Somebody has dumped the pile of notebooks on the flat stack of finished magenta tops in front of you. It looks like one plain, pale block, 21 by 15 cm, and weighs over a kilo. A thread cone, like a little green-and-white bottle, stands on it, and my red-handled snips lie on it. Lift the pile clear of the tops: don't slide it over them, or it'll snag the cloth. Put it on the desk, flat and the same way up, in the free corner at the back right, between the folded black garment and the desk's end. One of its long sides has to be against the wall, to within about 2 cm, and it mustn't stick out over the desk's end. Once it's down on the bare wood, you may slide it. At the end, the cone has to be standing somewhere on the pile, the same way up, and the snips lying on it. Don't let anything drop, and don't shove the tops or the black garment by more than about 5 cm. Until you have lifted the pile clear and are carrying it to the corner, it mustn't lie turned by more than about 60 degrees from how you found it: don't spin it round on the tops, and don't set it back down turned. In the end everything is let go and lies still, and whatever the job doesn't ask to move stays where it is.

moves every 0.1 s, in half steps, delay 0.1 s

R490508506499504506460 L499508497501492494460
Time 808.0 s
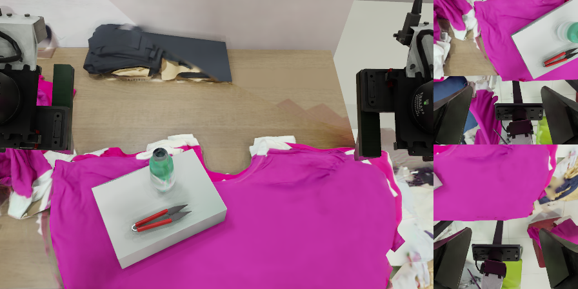C555 R556601318498588547600502501079 L437603320500587550600502497080

R482518513500506513460 L498518495502484488460
R464534524498512524466 L496530491506470476469
R451544532501518532489 L496530486514458466493
R435546545503522540493 L499530486520450459500
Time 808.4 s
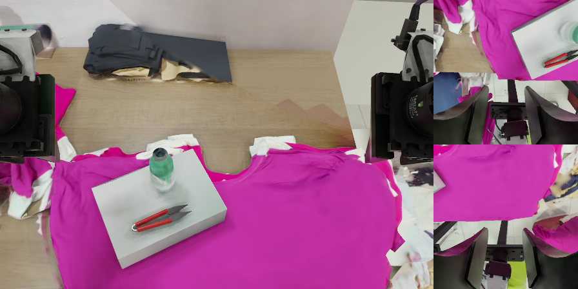C555 R553608320493590544599510494038 L435611317501588547599493513042

R425546550505524546500 L503528490525444454500
R422542556507526549500 L505532496527442451500
R420540557506528551500 L505532503527442451500
R420538557508528552500 L504532505528442449500
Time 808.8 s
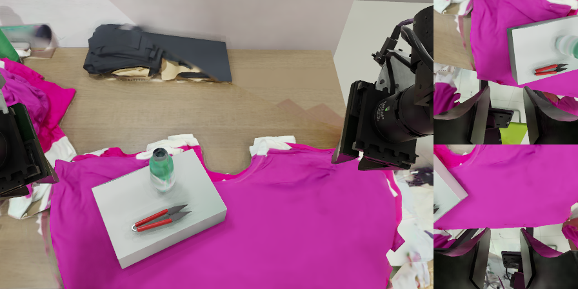C555 R544617325482588543595527483037 L435620313503585552589474538042

R419536558508528552500 L503530506528442449500
R419536558508528552500 L502528505528442449500
R418532560510528553500 L502526505527442451500
R418532563510528553500 L502526505528442452500
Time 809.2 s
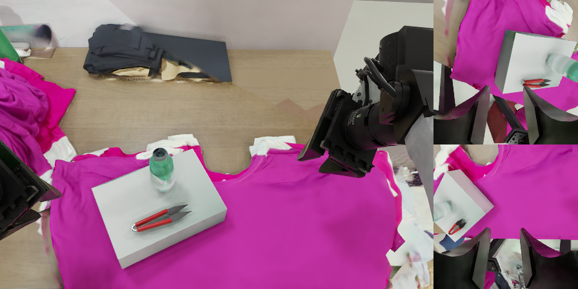C555 R534627331470584545583546469037 L434630310504581559564453560042

R418530563510528553500 L502528505527442451500
R419528566512528554500 L500528504527440451500
R418528567509528555500 L496526507527442451500
R418534567508528557500 L494528506527442451500
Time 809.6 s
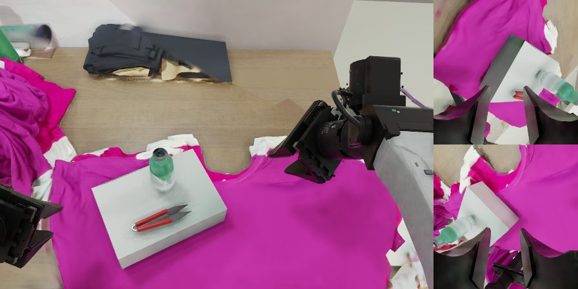C555 R522638339458575552563565457037 L434640307501575566525436573042

R416538571508528557500 L494530506528442452500
R427552559509526555500 L498546508527444453500
R436558552511524551500 L501558512525446457500
R452558538513520543500 L505562521524454463500
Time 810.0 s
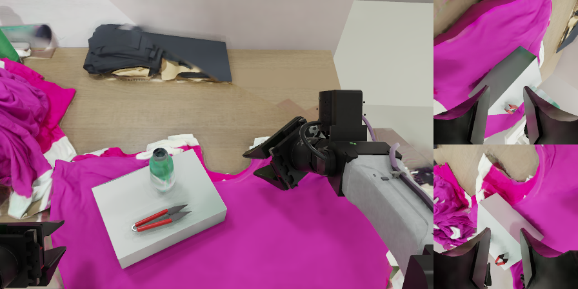C555 R513651343451567556543574449037 L435652305498572570492431571042

R461554531514516537500 L504560527522462471500
R456530519516510529500 L510536537521472482500
R449510511517506523500 L517514543518480492500
R447486506518502517500 L518498539514484499500
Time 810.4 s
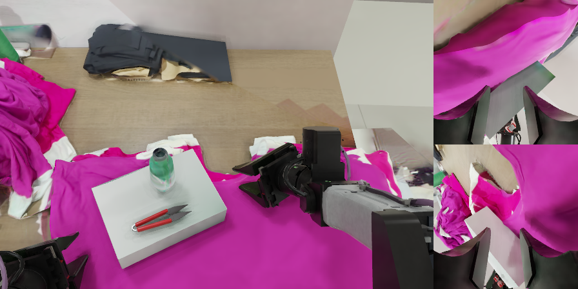C555 R508663343448561560530579446037 L439662308498567574473428564042

R456480506514502512500 L513500527507484499500
R476482510510504507500 L499498515504484500500
R490488510507504504500 L491498509502488501500
R497492510505504503500 L488498505502490501500
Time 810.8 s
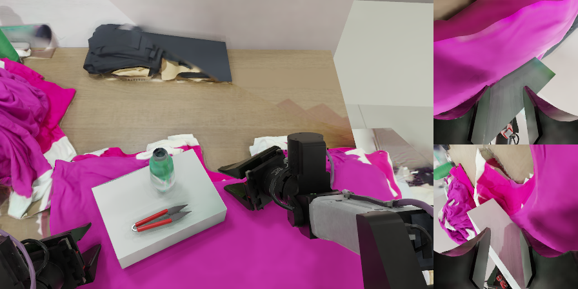C555 R503661343444556562526582449037 L442662312496566575470427562041

R499494506505504503500 L491498504501492503500
R497496505 L494496503503494504500
R498498504 L494496503
R497496505 L495500502
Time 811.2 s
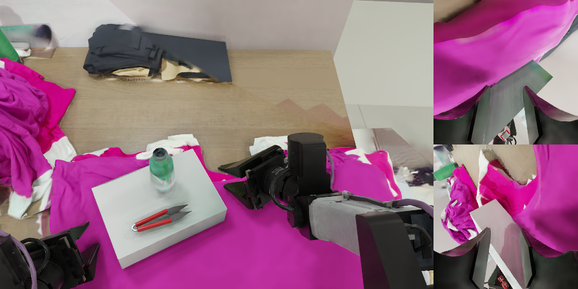C555 R503661343445555563525583450037 L441662312494566575469427561041

R498498504
hold
hold
hold
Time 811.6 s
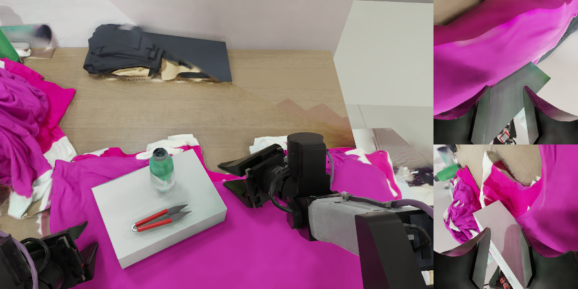C555 R502660344445553564524584451037 L440662312492565576469426560041

hold
R490506493501500503500 L510496503501502503500
R483512489503500506500 L517494507502502508500
R475512484502500508500 L525492509504500509500
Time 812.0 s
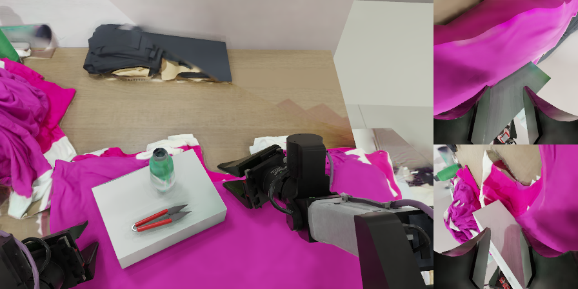C555 R501661343444553564524584451037 L442662312492565576471426560041

R473506488504500509500 L523492512503498506500
R475492496506500506500 L516492513503494504500
R479488500507502504500 L509492514502492501500
R489490503 L501494510503492499500
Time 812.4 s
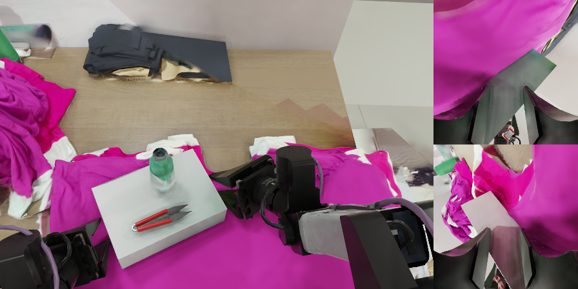C555 R497663340443551565522585452037 L446661314489563577475424560041

R495494502 L500492509
R496492500 L501490507
R496492500 L501490507
R496492500 L502492505
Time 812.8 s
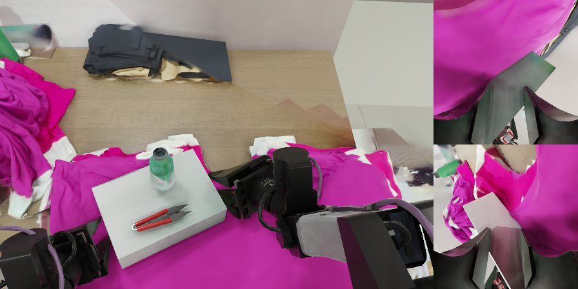C555 R497663340444551565521585452037 L446661314488563576473424559041

R494492499 L502492505
R496492500 L502492505
R496494500 L503494504
R496494500 L503494504
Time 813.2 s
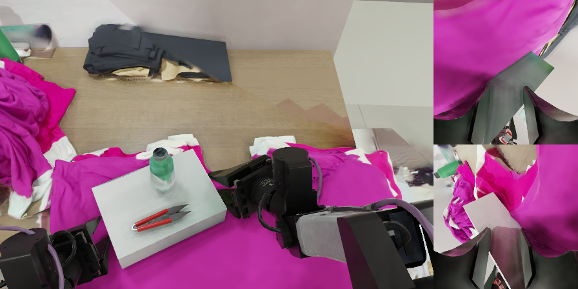C555 R497663341444550566521585452037 L445661314488563577473423558041

R496494500 L503494504
R496494500 L503494504
R497494501 L501496503
R497494501 L501496503
R497494501 L501496503
R498494499 L501496503
R498494499 L501496503
R498494499 L501496503
R497494501 L501496503
R497494501 L501496503
R497494501 L502496501
R498496499 L502496501
R498496499 L504496502
R498496499 L504496502
R498496499 L502496501
R498496499 L502496501
R482496483497488505500 L517492502505510496500
R467498469495478509500 L530490503507518492500
R449494447492468514500 L547480505509526487500
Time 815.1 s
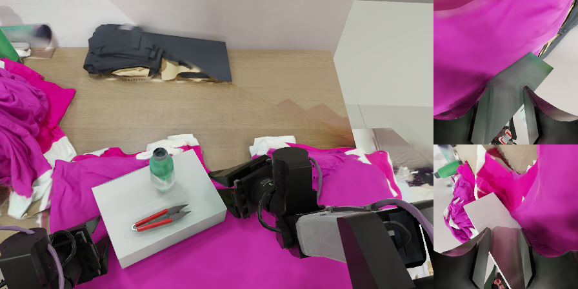C555 R497663341444550566521585452037 L445661315488563577473423558041

R432488429490456519500 L564472507514534483500
R418480412488446526500 L579460509519542478500
R404472396488436530500 L595448510523550474500
R393464386488430535500 L605436511527556471500
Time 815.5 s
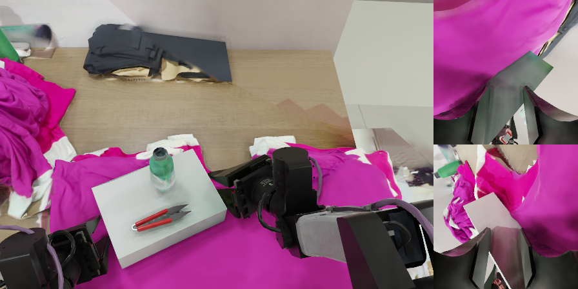C555 R497663341444550566521585452037 L446660315488562577475423558041

R386454375489422537500 L613424513533560468500
R388456376489422537500 L613424513532560470500
R388456376489424537500 L613424513532560470500
R388456376489424537500 L613424513532560470500
R388456376489424537500 L613426513530560469500
R388456376489424537500 L613424513532560470500
R388456376489424537500 L613424513532560470500
R388456376489424537500 L613426513532560470500
R388456376489424537500 L613424513532560470500
R387446380493422537500 L611414517536562472500
R385436384500420538500 L611404521541562474500
R383424385501420539500 L612390524544564474500
R382412386502418542500 L614378525546564475500
R381402388504418543500 L614370525548564474500
R380390390507418542500 L614362525548564474500
R380384390507418542500 L615356523546564475500
R380380390507418542500 L615352523546564475500
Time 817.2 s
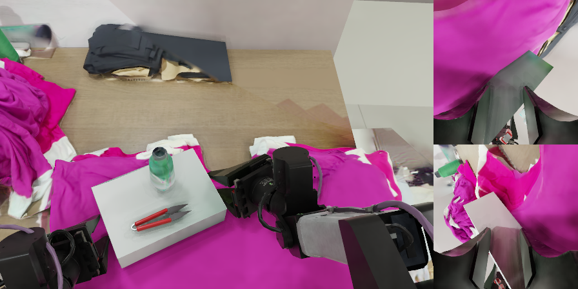C555 R497661341444550566521586453037 L445659315488562578475423558041

R380386390504418543500 L616356521546566475500
R380396385502418542500 L616366517544566474500
R380404385503418540500 L618372518546566475500
R381406388506418540500 L616372521549566476500
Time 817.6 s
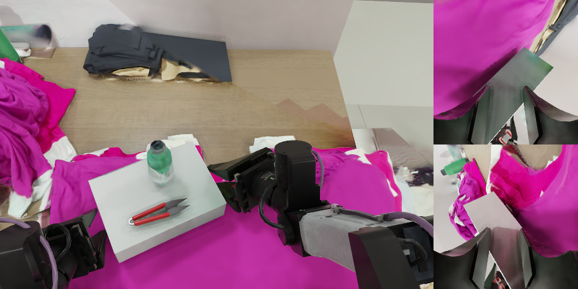C555 R497657341443548567521587455037 L445656316488561578475422557041

R380406390508418541500 L616372521549566476500
R380406390508418541500 L616374521549566476500
R380406390508418541500 L616374521549566476500
R380406390508418541500 L616372521549566476500
R380406390508418541500 L616372521549566476500
R380406390508418541500 L616372521549566476500
R380406390508418541500 L616372521549566476500
R380406390508418541500 L616372521549566476500
R385400393503422540500 L623374521544568474500
R391392398500426538500 L629372522538570471500
R397382404500428538500 L633362526537572470500
R402376408500432538500 L639354529538574468500
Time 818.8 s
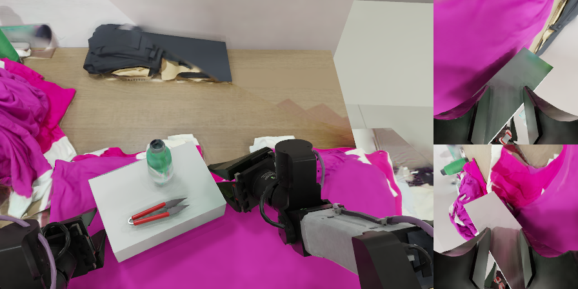C555 R497654341444549567521587454037 L445653317489562578475423558041

R408372414501436537500 L645332539547578471500
R409372419501440537500 L648316546555582473500
R415376429502444535500 L658312556558586472500
R420382438502446535500 L670310564561592471500
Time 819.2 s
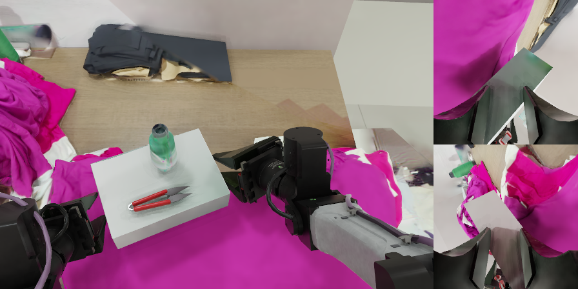C555 R501646344447547570518587455037 L447646323493561579478422558041

R427402449498450533500 L684322572558598468500
R431418459496452532500 L695330576557600465500
R434424467497454530500 L705338579556602464500
R434424476499454531500 L714340579552602462500
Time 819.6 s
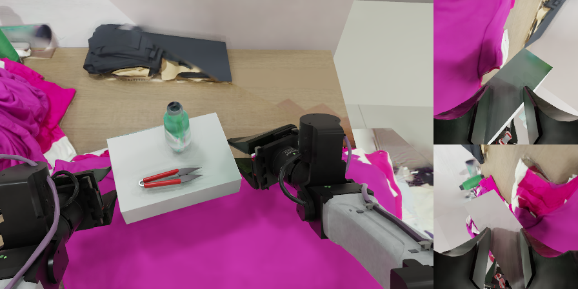C555 R509643349454549574515587452037 L453644334502561579483422560041

R428424482501452532500 L718344577550600461500
R421426487503450533500 L723348570548598462500
R413426489506446535500 L724354557546596461500
R407424491510442537500 L727358547541594461500
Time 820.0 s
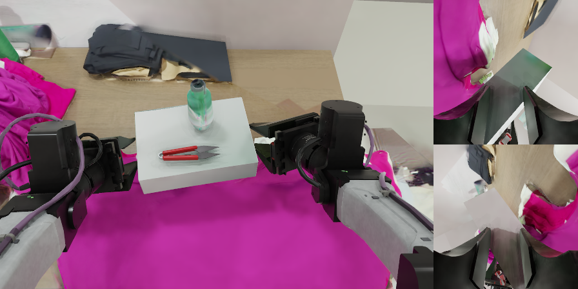C555 R518641357462549578511587451037 L461644349512561578490422562041

R399424489511440535500 L725362530538592459500
R394422486512438536500 L724368519533590459500
R385420481512436536500 L720368505533588459500
R382422479512436536500 L720372496532586458500
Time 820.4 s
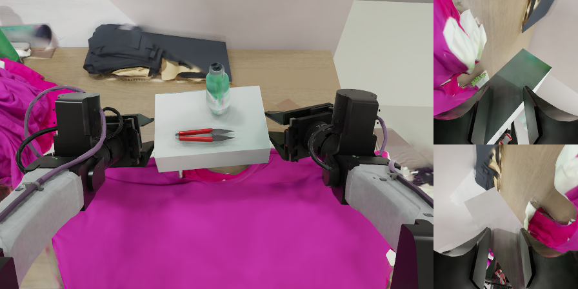C555 R526640364467549581507587451037 L469643361517561577494423563041

R372422472513432534500 L713372485532584458500
R363420467515430535500 L706374480532584458500
R356420459515430535500 L698374470530582457500
R352420454515428535500 L694374464530580457500
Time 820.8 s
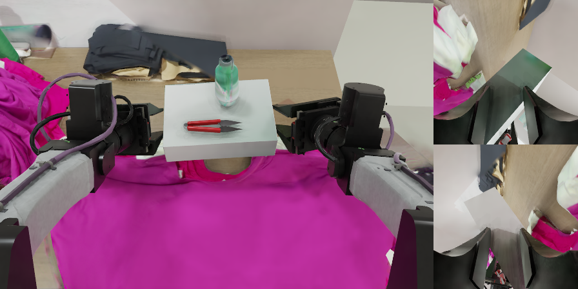C555 R528640366469549582507587451037 L471644364519561577495423563041

R351422452515428535500 L694372457530580457500
R350422453515428535500 L693370454532580458500
R351422452515428535500 L693372454532580458500
R351422452515428535500 L693372454532580458500
R351422452515428535500 L693370454532580458500
R351422452515428535500 L692372456532580458500
R353426453513426534500 L701368461532582458500
R356430454513422534500 L708366464533584459500
R363430463513424534500 L720368471533586459500
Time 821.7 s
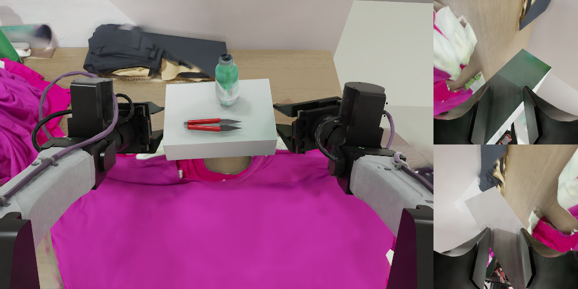C555 R529640367469548582507587451037 L471644366519561577495423563041

R366432466513424534500 L726368472533588461500
R370434471513424534500 L735370477533588461500
R372434476513424534500 L741372475530588462500
R373434482513424534500 L749372477529588463500
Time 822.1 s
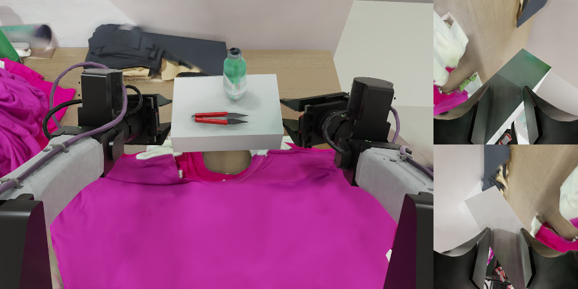C555 R534640372469547582504587451037 L477643372522561576498422563041

R374436484512426536500 L754376476526588464500
R377436488512426536500 L762378478525588466500
R377438493511424538500 L768382474523588465500
R377438500511424538500 L778382473522590464500
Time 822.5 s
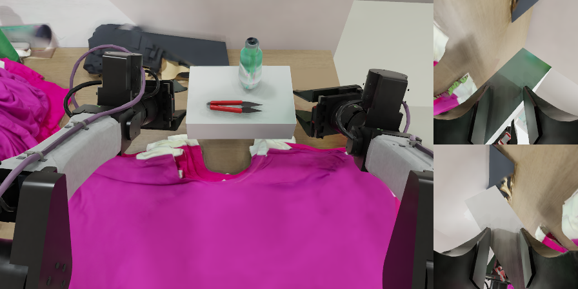C555 R541641378470547583501587451037 L484643380525561575501422563041

R377436504511424538500 L786382470520590463500
R375434508512424536500 L796382464519590460500
R372434510512424536500 L802380458517590459500
R364434508513422534500 L803380448517590457500
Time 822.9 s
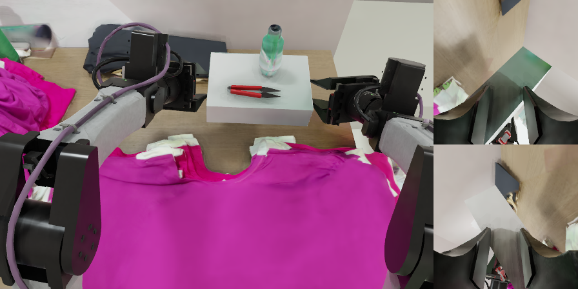C555 R553642389472546584498587451037 L496642393530561573505422563041

R357434507511422533500 L803382439517588457500
R348436504512420532500 L802384429517586457500
R340438502514420533500 L803384423518586458500
R333444503520418531500 L801382417525586457500
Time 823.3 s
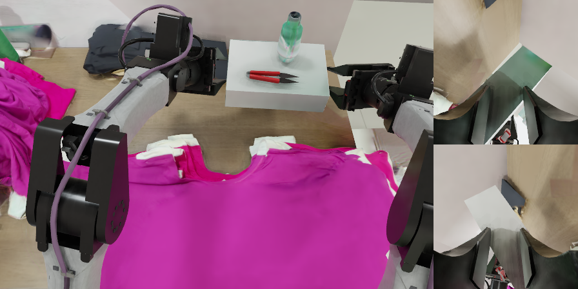C555 R561642396474546585497587451037 L504642401533561572506422562041

R327448505525418529500 L801380414531586455500
R314470495523416528500 L790406400528584456500
R305486486521416529500 L784428390525582457500
R297496477518416530500 L777430382525582459500
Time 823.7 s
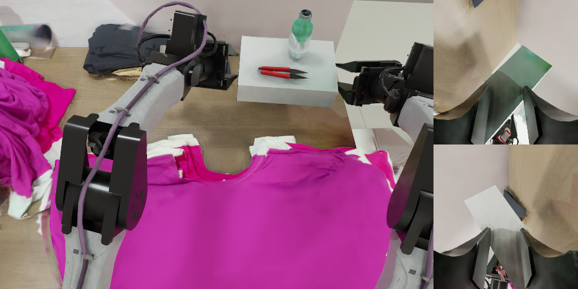C555 R566648401474546585496587452037 L509648406534560572507422562041

R292498472518418530500 L773426381528582456500
R291490471521418529500 L771418380529582454500
R290486468521418529500 L772414379529582454500
R289488466520418531500 L772414379528582456500
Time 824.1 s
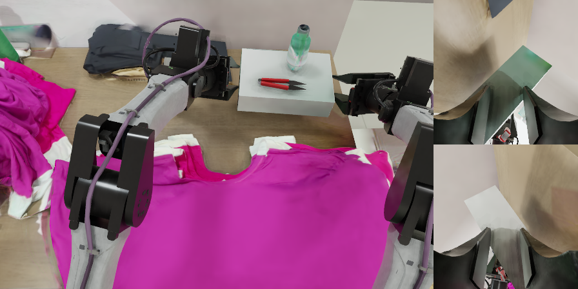C555 R567656402474546585496587451037 L510656407534561572507422562041

R287492465518418530500 L771416376528582456500
R288490463517418532500 L771414376525582457500
R286490462517418532500 L772412374525582457500
R286484462517418532500 L771406376527582458500
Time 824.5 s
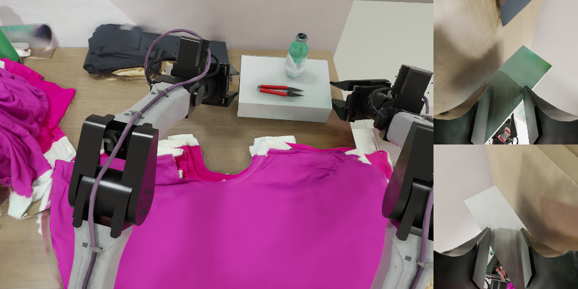C555 R567663403474546585496587451037 L510663408534561572507422563041

R286478462517418532500 L772400374528582456500
R286476462517418532500 L771398376528582456500
R287476460517418532500 L773398377528582456500
R287478460515418531500 L773400377527584458500
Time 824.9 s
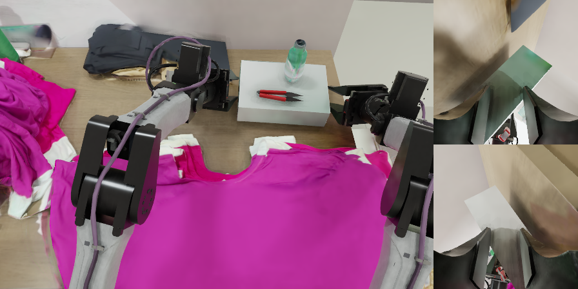C555 R567666403473546585497588452037 L510666408534560572506422562041

R286482459515418531500 L774402375525584457500
R286494455510420533500 L768418370520582459500
R286502450505420532500 L764432368515580463500
R306510452499428531500 L739450377508572468500
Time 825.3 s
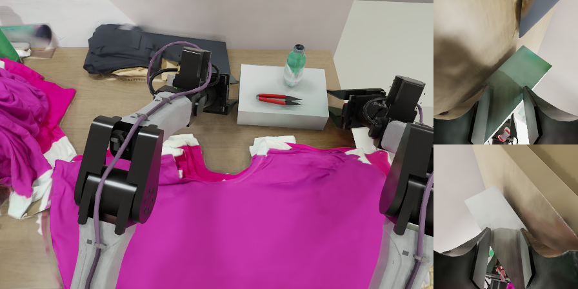C555 R567670403473547584496587451037 L510670408534561571506423563041

R325518453496436529500 L715468389504566472500
R360532456489450524500 L671492406496552482500
R397546458484464521500 L628518423490538490500
R395544459485462519500 L630516423490538490500
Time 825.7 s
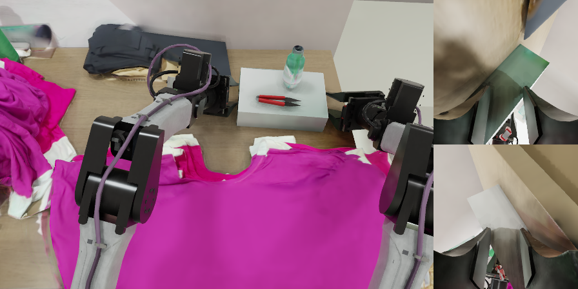C555 R567670402473547584496587450037 L510670408534561571507423563041

R392544460485462519500 L634514420491540488500
R392544460485462519500 L636514421491540488500
R392544460485462519500 L636514421491540488500
R392544460485462519500 L636514421491540488500
R390544459485462519500 L636514421491540488500
R392544460485462519500 L636514421491540488500
R392544460485462519500 L636514421491540488500
R400538471485462519500 L643500429493538487500
R407534482488462518500 L648488437496534486500
R413534489488460518500 L657486441498532487500
R420536498488458518500 L663482447498528487500
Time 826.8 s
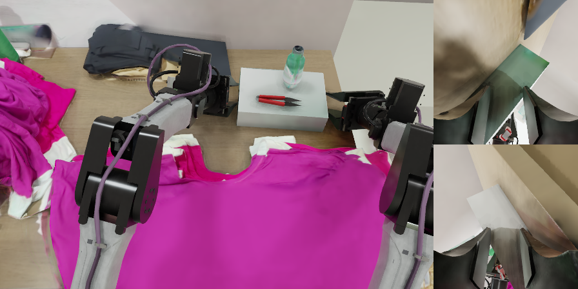C555 R567670403471547583496586450037 L510670408533562571506423564041

R423536504486458517500 L670482451499528486500
R425538508486458517500 L675482454500526484500
R431538506487462516500 L665484455500526487500
R434540501487464516500 L655486456500524487500
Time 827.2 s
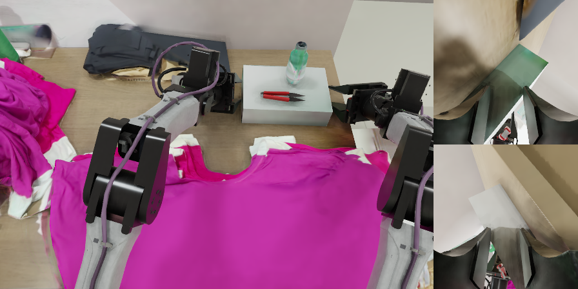C555 R570669409466546582499587451037 L513669411529562573503423564041

R447546492486472513500 L618500462498520492500
R464552487485480510500 L585514469495514497500
R460552481485482510500 L583514468495516497500
R459552480485484510500 L584514466495516497500
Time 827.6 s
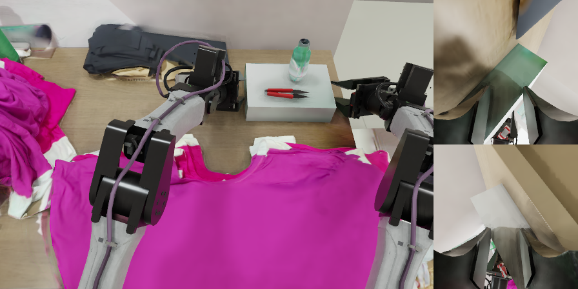C555 R571669411464546581500587450037 L514669411528562573502423564041

R459552480486484509500 L587514465496518498500
R459552480486484509500 L585514464497518496500
R459552480486484509500 L585514464497518496500
R459552480486484509500 L585514464497518496500
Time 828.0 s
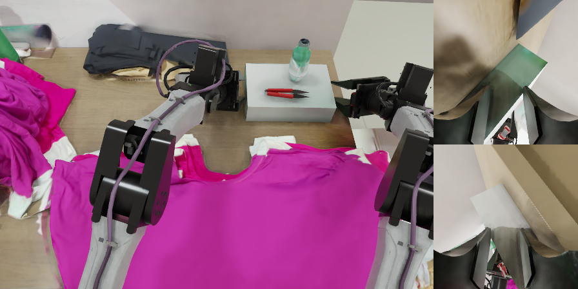C555 R571669411463546581500587451037 L514669412527562573502423564041

R459552480485486508500 L585514464497518496500
R459550480485488508500 L587514465497518496500
R461550479485490508500 L587514465497518496500
R491556479483498502500 L544524478495508502500
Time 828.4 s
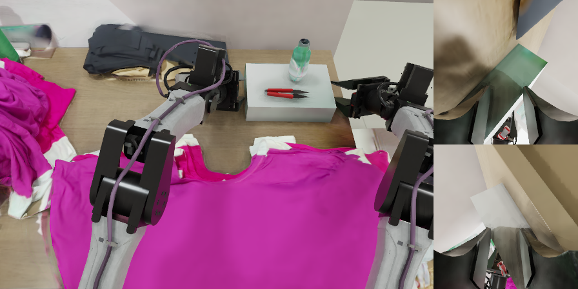C555 R571669411462545581501587451037 L514669412527562573502423564041

R522560480482506499500 L501532489492498507500
R541560479481510497500 L484524491493496508500
R562560479481514497500 L468516492493496508500
R575550479481514497500 L455510491493496510500
R589536482484516496500 L442504489493498510500
R587496481491512484500 L438482489495494509500
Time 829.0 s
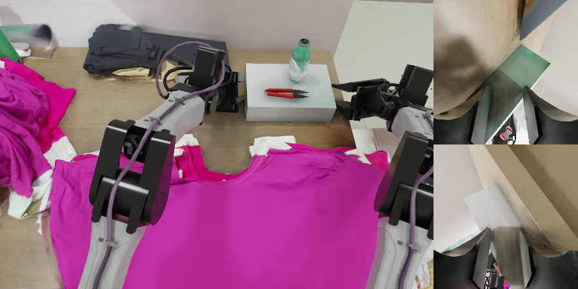C555 R573671410460547579502586449037 L512672410528564572502425566041

R586464476496508470500 L436458488498488508500
R573438458499498452540 L432422475499486506500
R563408443502490437540 L429398464499486506500
R540392431507484424534 L417396448497484505500
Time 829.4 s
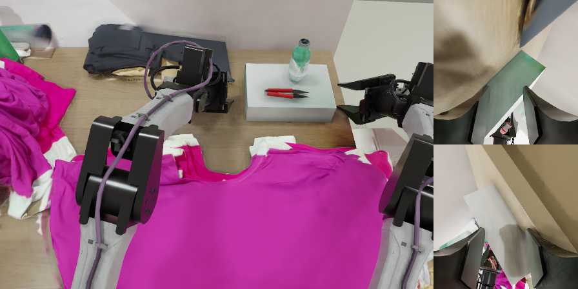C555 R576663406460551577521586454078 L505661407526563573500424565041

R522410417506484417511 L405408440494482506500
R499452409503484415507 L399436425489480508500
R482482411501484414500 L403456418486480506500
R471498423502482412500 L404466412483480507500
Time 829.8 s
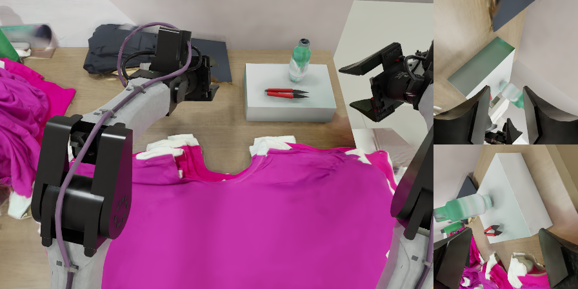C555 R569652394465557574551578464086 L495648400522562576496423564041

R476496439508484409500 L405466410483478507500
R489492462515484406500 L405462410484478505500
R495492479519486406500 L404462408484478505500
R499496493521488407500 L404466408481478506500
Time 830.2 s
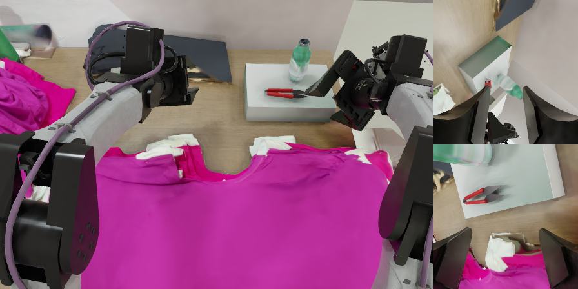C555 R552653385470565570580557482086 L483638389517563576490424565041

R499502497521490407500 L404472405481480506500
R506516506521494411500 L406478401478480506500
R516524513521496414500 L407484395477480506500
R538530523520506429500 L412488398475480505500
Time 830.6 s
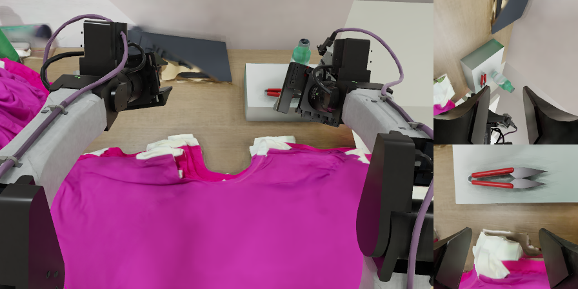C555 R538659384479569569596527503086 L470627378511563577484425564041

R556534530519512444500 L417492401474482506500
R572532532516520458500 L429502409474484506500
R574542526509522466500 L439514415474486506500
R574542515503524474500 L453526427474490506500
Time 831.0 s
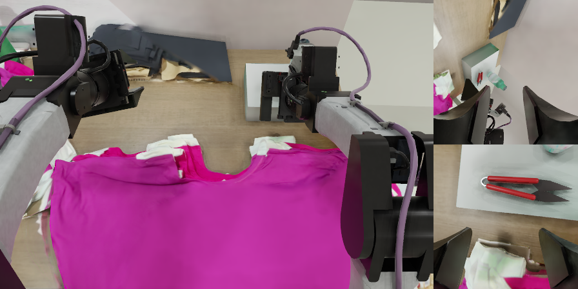C555 R536662388486565574599510511086 L459619368505565576479426564041

R571530507502524479500 L462530436477492506500
R569518503503524481500 L473534449478496506500
R567516502502524483500 L481534456480496507500
R565516501501524482500 L484534462481498506500
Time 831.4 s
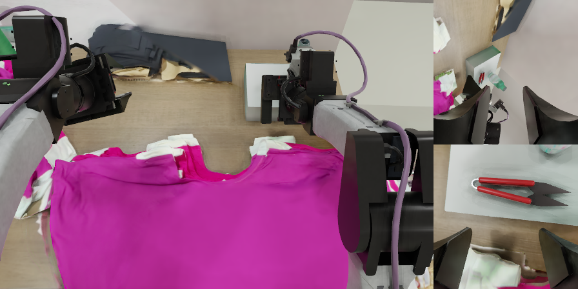C555 R537664388487565575599508511086 L456619365504567574477428566041

R566516499500524484500 L485532465483498507500
R559514500500522484500 L485530465483498507500
R551512498500520487500 L484530466485496508500
R543508500499516488500 L486526472486496506500
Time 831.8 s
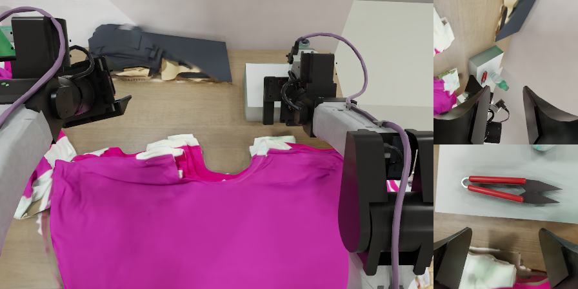C555 R540665388493565575600504506086 L456620363505569573478430568041

R531506501499512493500 L489522478488496505500
R517502502500508496500 L491514488493496505500
R505500503 L491510495495496504500
L492504498
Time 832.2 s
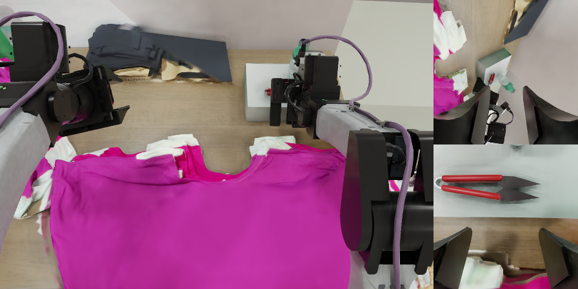C555 R544666388499566575600500501086 L455623360503572569479433571041

R497498501 L495500502
R495498502 L496498503
R495498502 L498498504
R495498502
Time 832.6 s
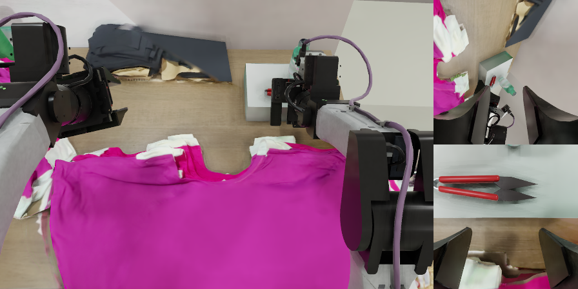C555 R545666388500566575600500500086 L455623360502573569479433571041

R495498502
R496498500
R497498501 L501496503
hold
hold
R497498501
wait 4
R498496508
R498496517504498502500
R497492526506498501500
R497488535511500501500
R497472553520498502500
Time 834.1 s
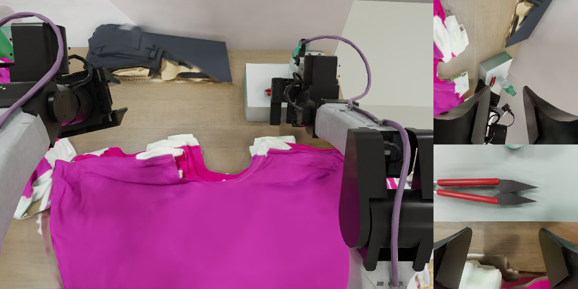C555 R545667391500565576600500500086 L455623360502573569479433571041

R498458567527500501500
R497456573530500500500
R497450589536500501500
R499448599538500500500
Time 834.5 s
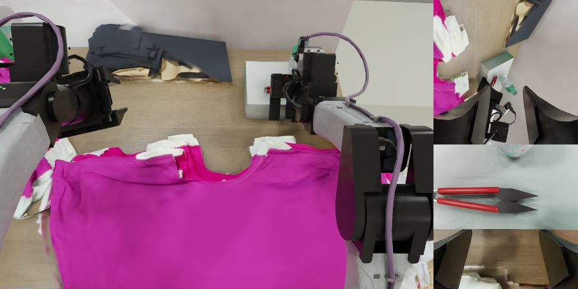C555 R544667396499562578600501500086 L455623360502573569479433571041

R498446606541500499500
R497444607543498500500
R499442606544500499500
R500442602544500499500
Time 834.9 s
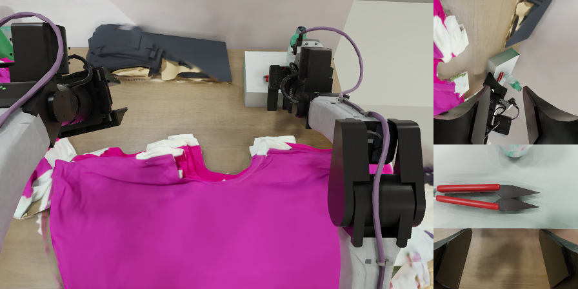C555 R544668406499556583600501500086 L455623360502573569479433571041

R500440598542500498500
R502440590539500499500
R502442581537500499500
R501444571535500498500
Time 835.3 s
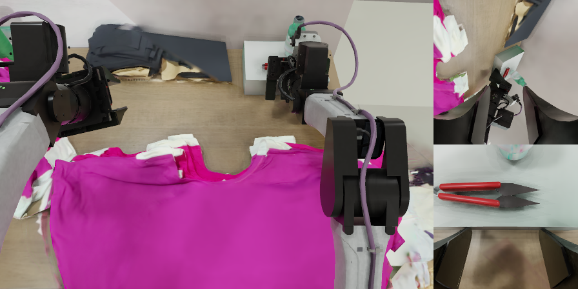C555 R544668416499548588600501501086 L455623360502572569479433571041

R502446564532500499500
R500446559530500498500
R501446553529500497500
R500448546526500498500
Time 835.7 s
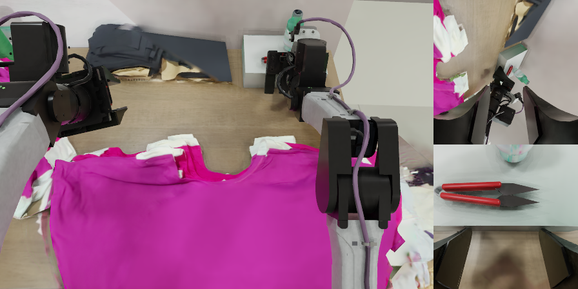C555 R544668421499544590600501501086 L455623360502572569479433571041

R501448541526500498500
R503450536524500497500
R503452533522500498500
R502452530522500498500
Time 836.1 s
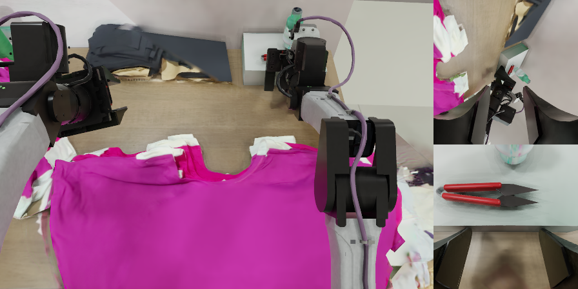C555 R544667422499543590600501501086 L455623360502572569479433571041

R500452530522500498500
R501452528522500498500
R501452528522500498500
R502454526520500497500
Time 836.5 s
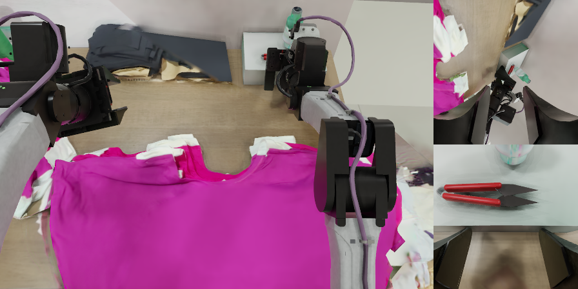C555 R544667423499542591600501501086 L455623360502572569479433571041

R502454526519500499500
R502456522519500499500
R501458519516500500500
R501458519516500500500
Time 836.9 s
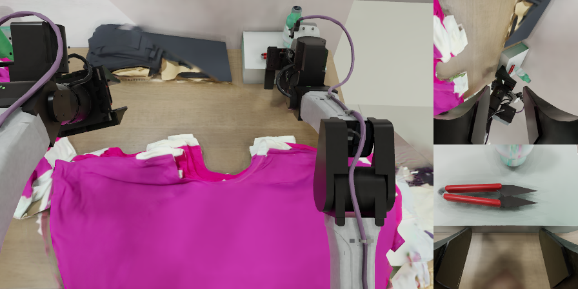C555 R544667423499541591600501501086 L455623360502572569479433571041

R501476498510500499500
R502492480503500499500
R501482464501500498500
R502468449496500498500
R502434424489500499500
R503396411489500499500
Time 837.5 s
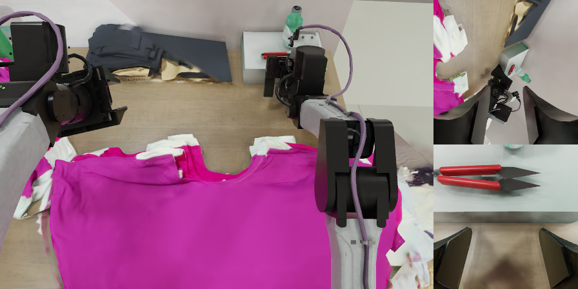C555 R544667417499541591600501501086 L455623360502572569479433571041

R510380392487502500500
R516396373479504500500
R523428356469508499500
R531458346461510501500
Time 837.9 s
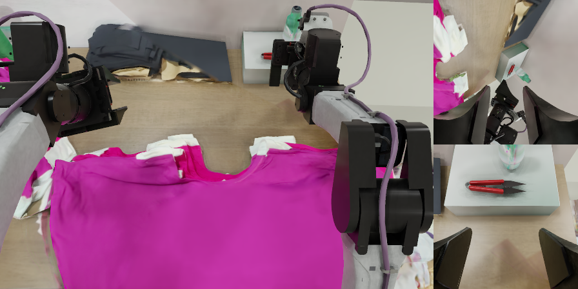C555 R544645407499538592600501501086 L455623360502572569479433571041

R541472340456512501500
R548474335453514502500
R548474331453516502500
R543474328452516504500
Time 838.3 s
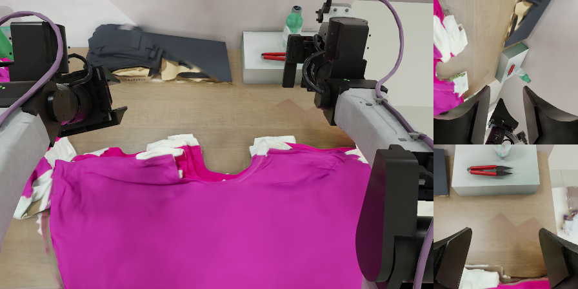C555 R550631388503547588600501496086 L455623360502572569479433571041

R540478324452516504500
R540484320450516505500
R540490317448516504500
R537490313447516506500
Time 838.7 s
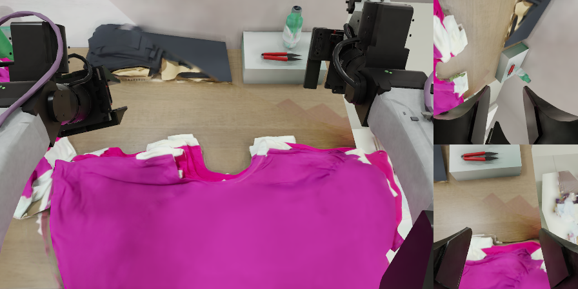C555 R556620373507553584600502491086 L455623360502572569479433571041

R532486318450516505500
R531474324454514505500
R526472339459512505500
R520478349459510505500
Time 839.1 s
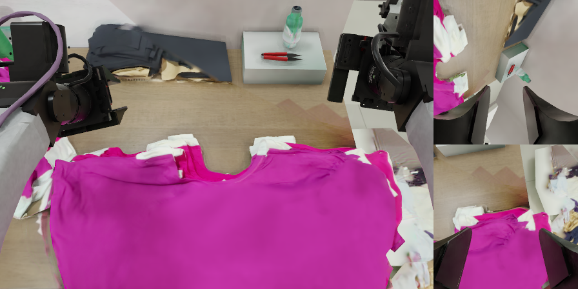C555 R562611355512563577599502484086 L455623360502572569479433571041

R510496367461506504500
R501508380463504505500
R495520400468502505500
R493520417473500504500
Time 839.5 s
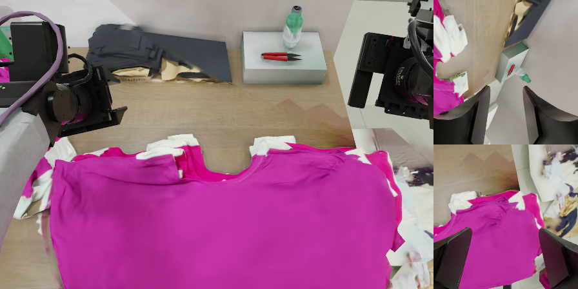C555 R565608346514569571598501480086 L455623360502572569479433571041

R491518429478500504500
R492516434480500503500
R493512437480500503500
R492512439483500502500
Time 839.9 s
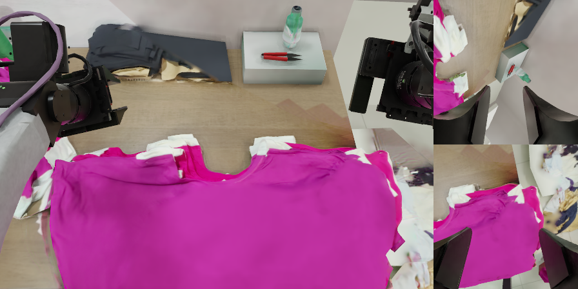C555 R564608344514570570598501480086 L455623360502572569479433571041

R492512443483500502500
R492516455485498503500
R495526468483500502500
R497528480485500503500
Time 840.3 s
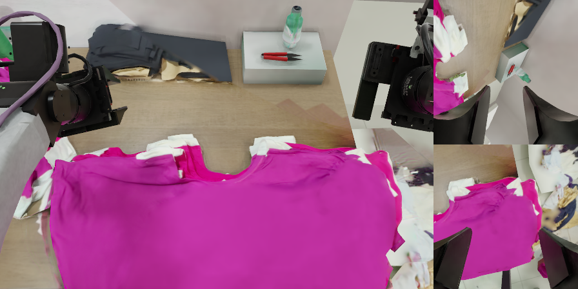C555 R564607339514572568598501480086 L455623360502572569479433571041

R498524487489500503500
R498518495492500502500
R498516499
R499512502
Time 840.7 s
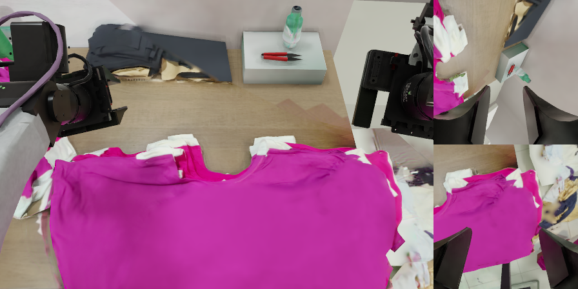C555 R564609337513575565598501479086 L455623360502572569479433571041

R500510504
R500506504
R499506506
R500504504
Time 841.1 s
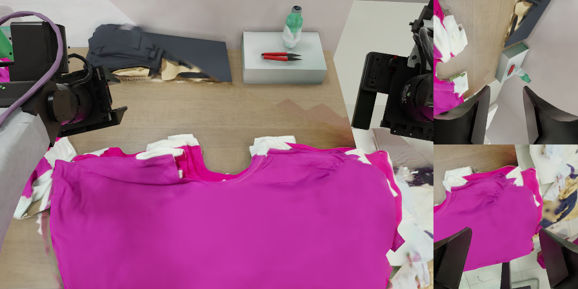C555 R564609337513575564598501479086 L455623360502572569479433571041

R500502504
hold
hold
hold
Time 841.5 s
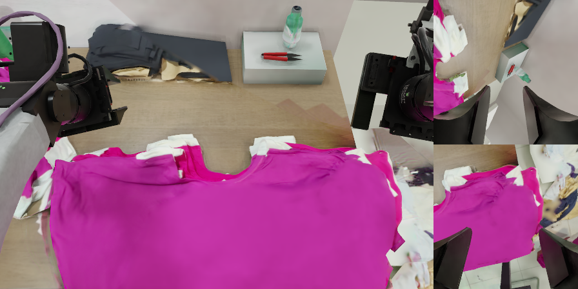C555 R564610337513576564598501479086 L455623360502572569479433571041

hold
hold
hold
hold
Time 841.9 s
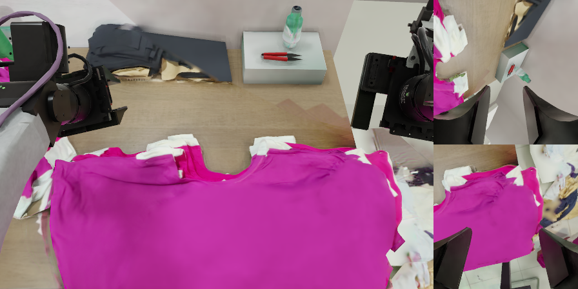C555 R564610337513576564598501479086 L455623360502572569479433571041

hold
hold
hold
hold
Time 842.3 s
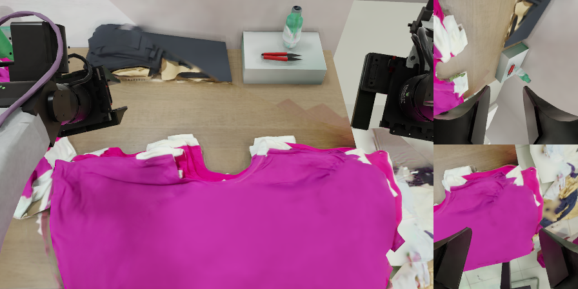C555 R564610337513576564598501479086 L455623360502572569479433571041

hold
hold
hold
hold
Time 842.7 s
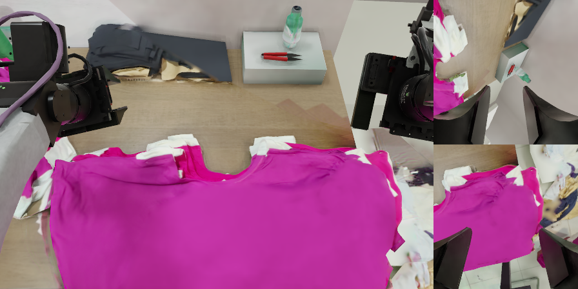C555 R564610337513576564598501479086 L455623360502572569479433571041

done
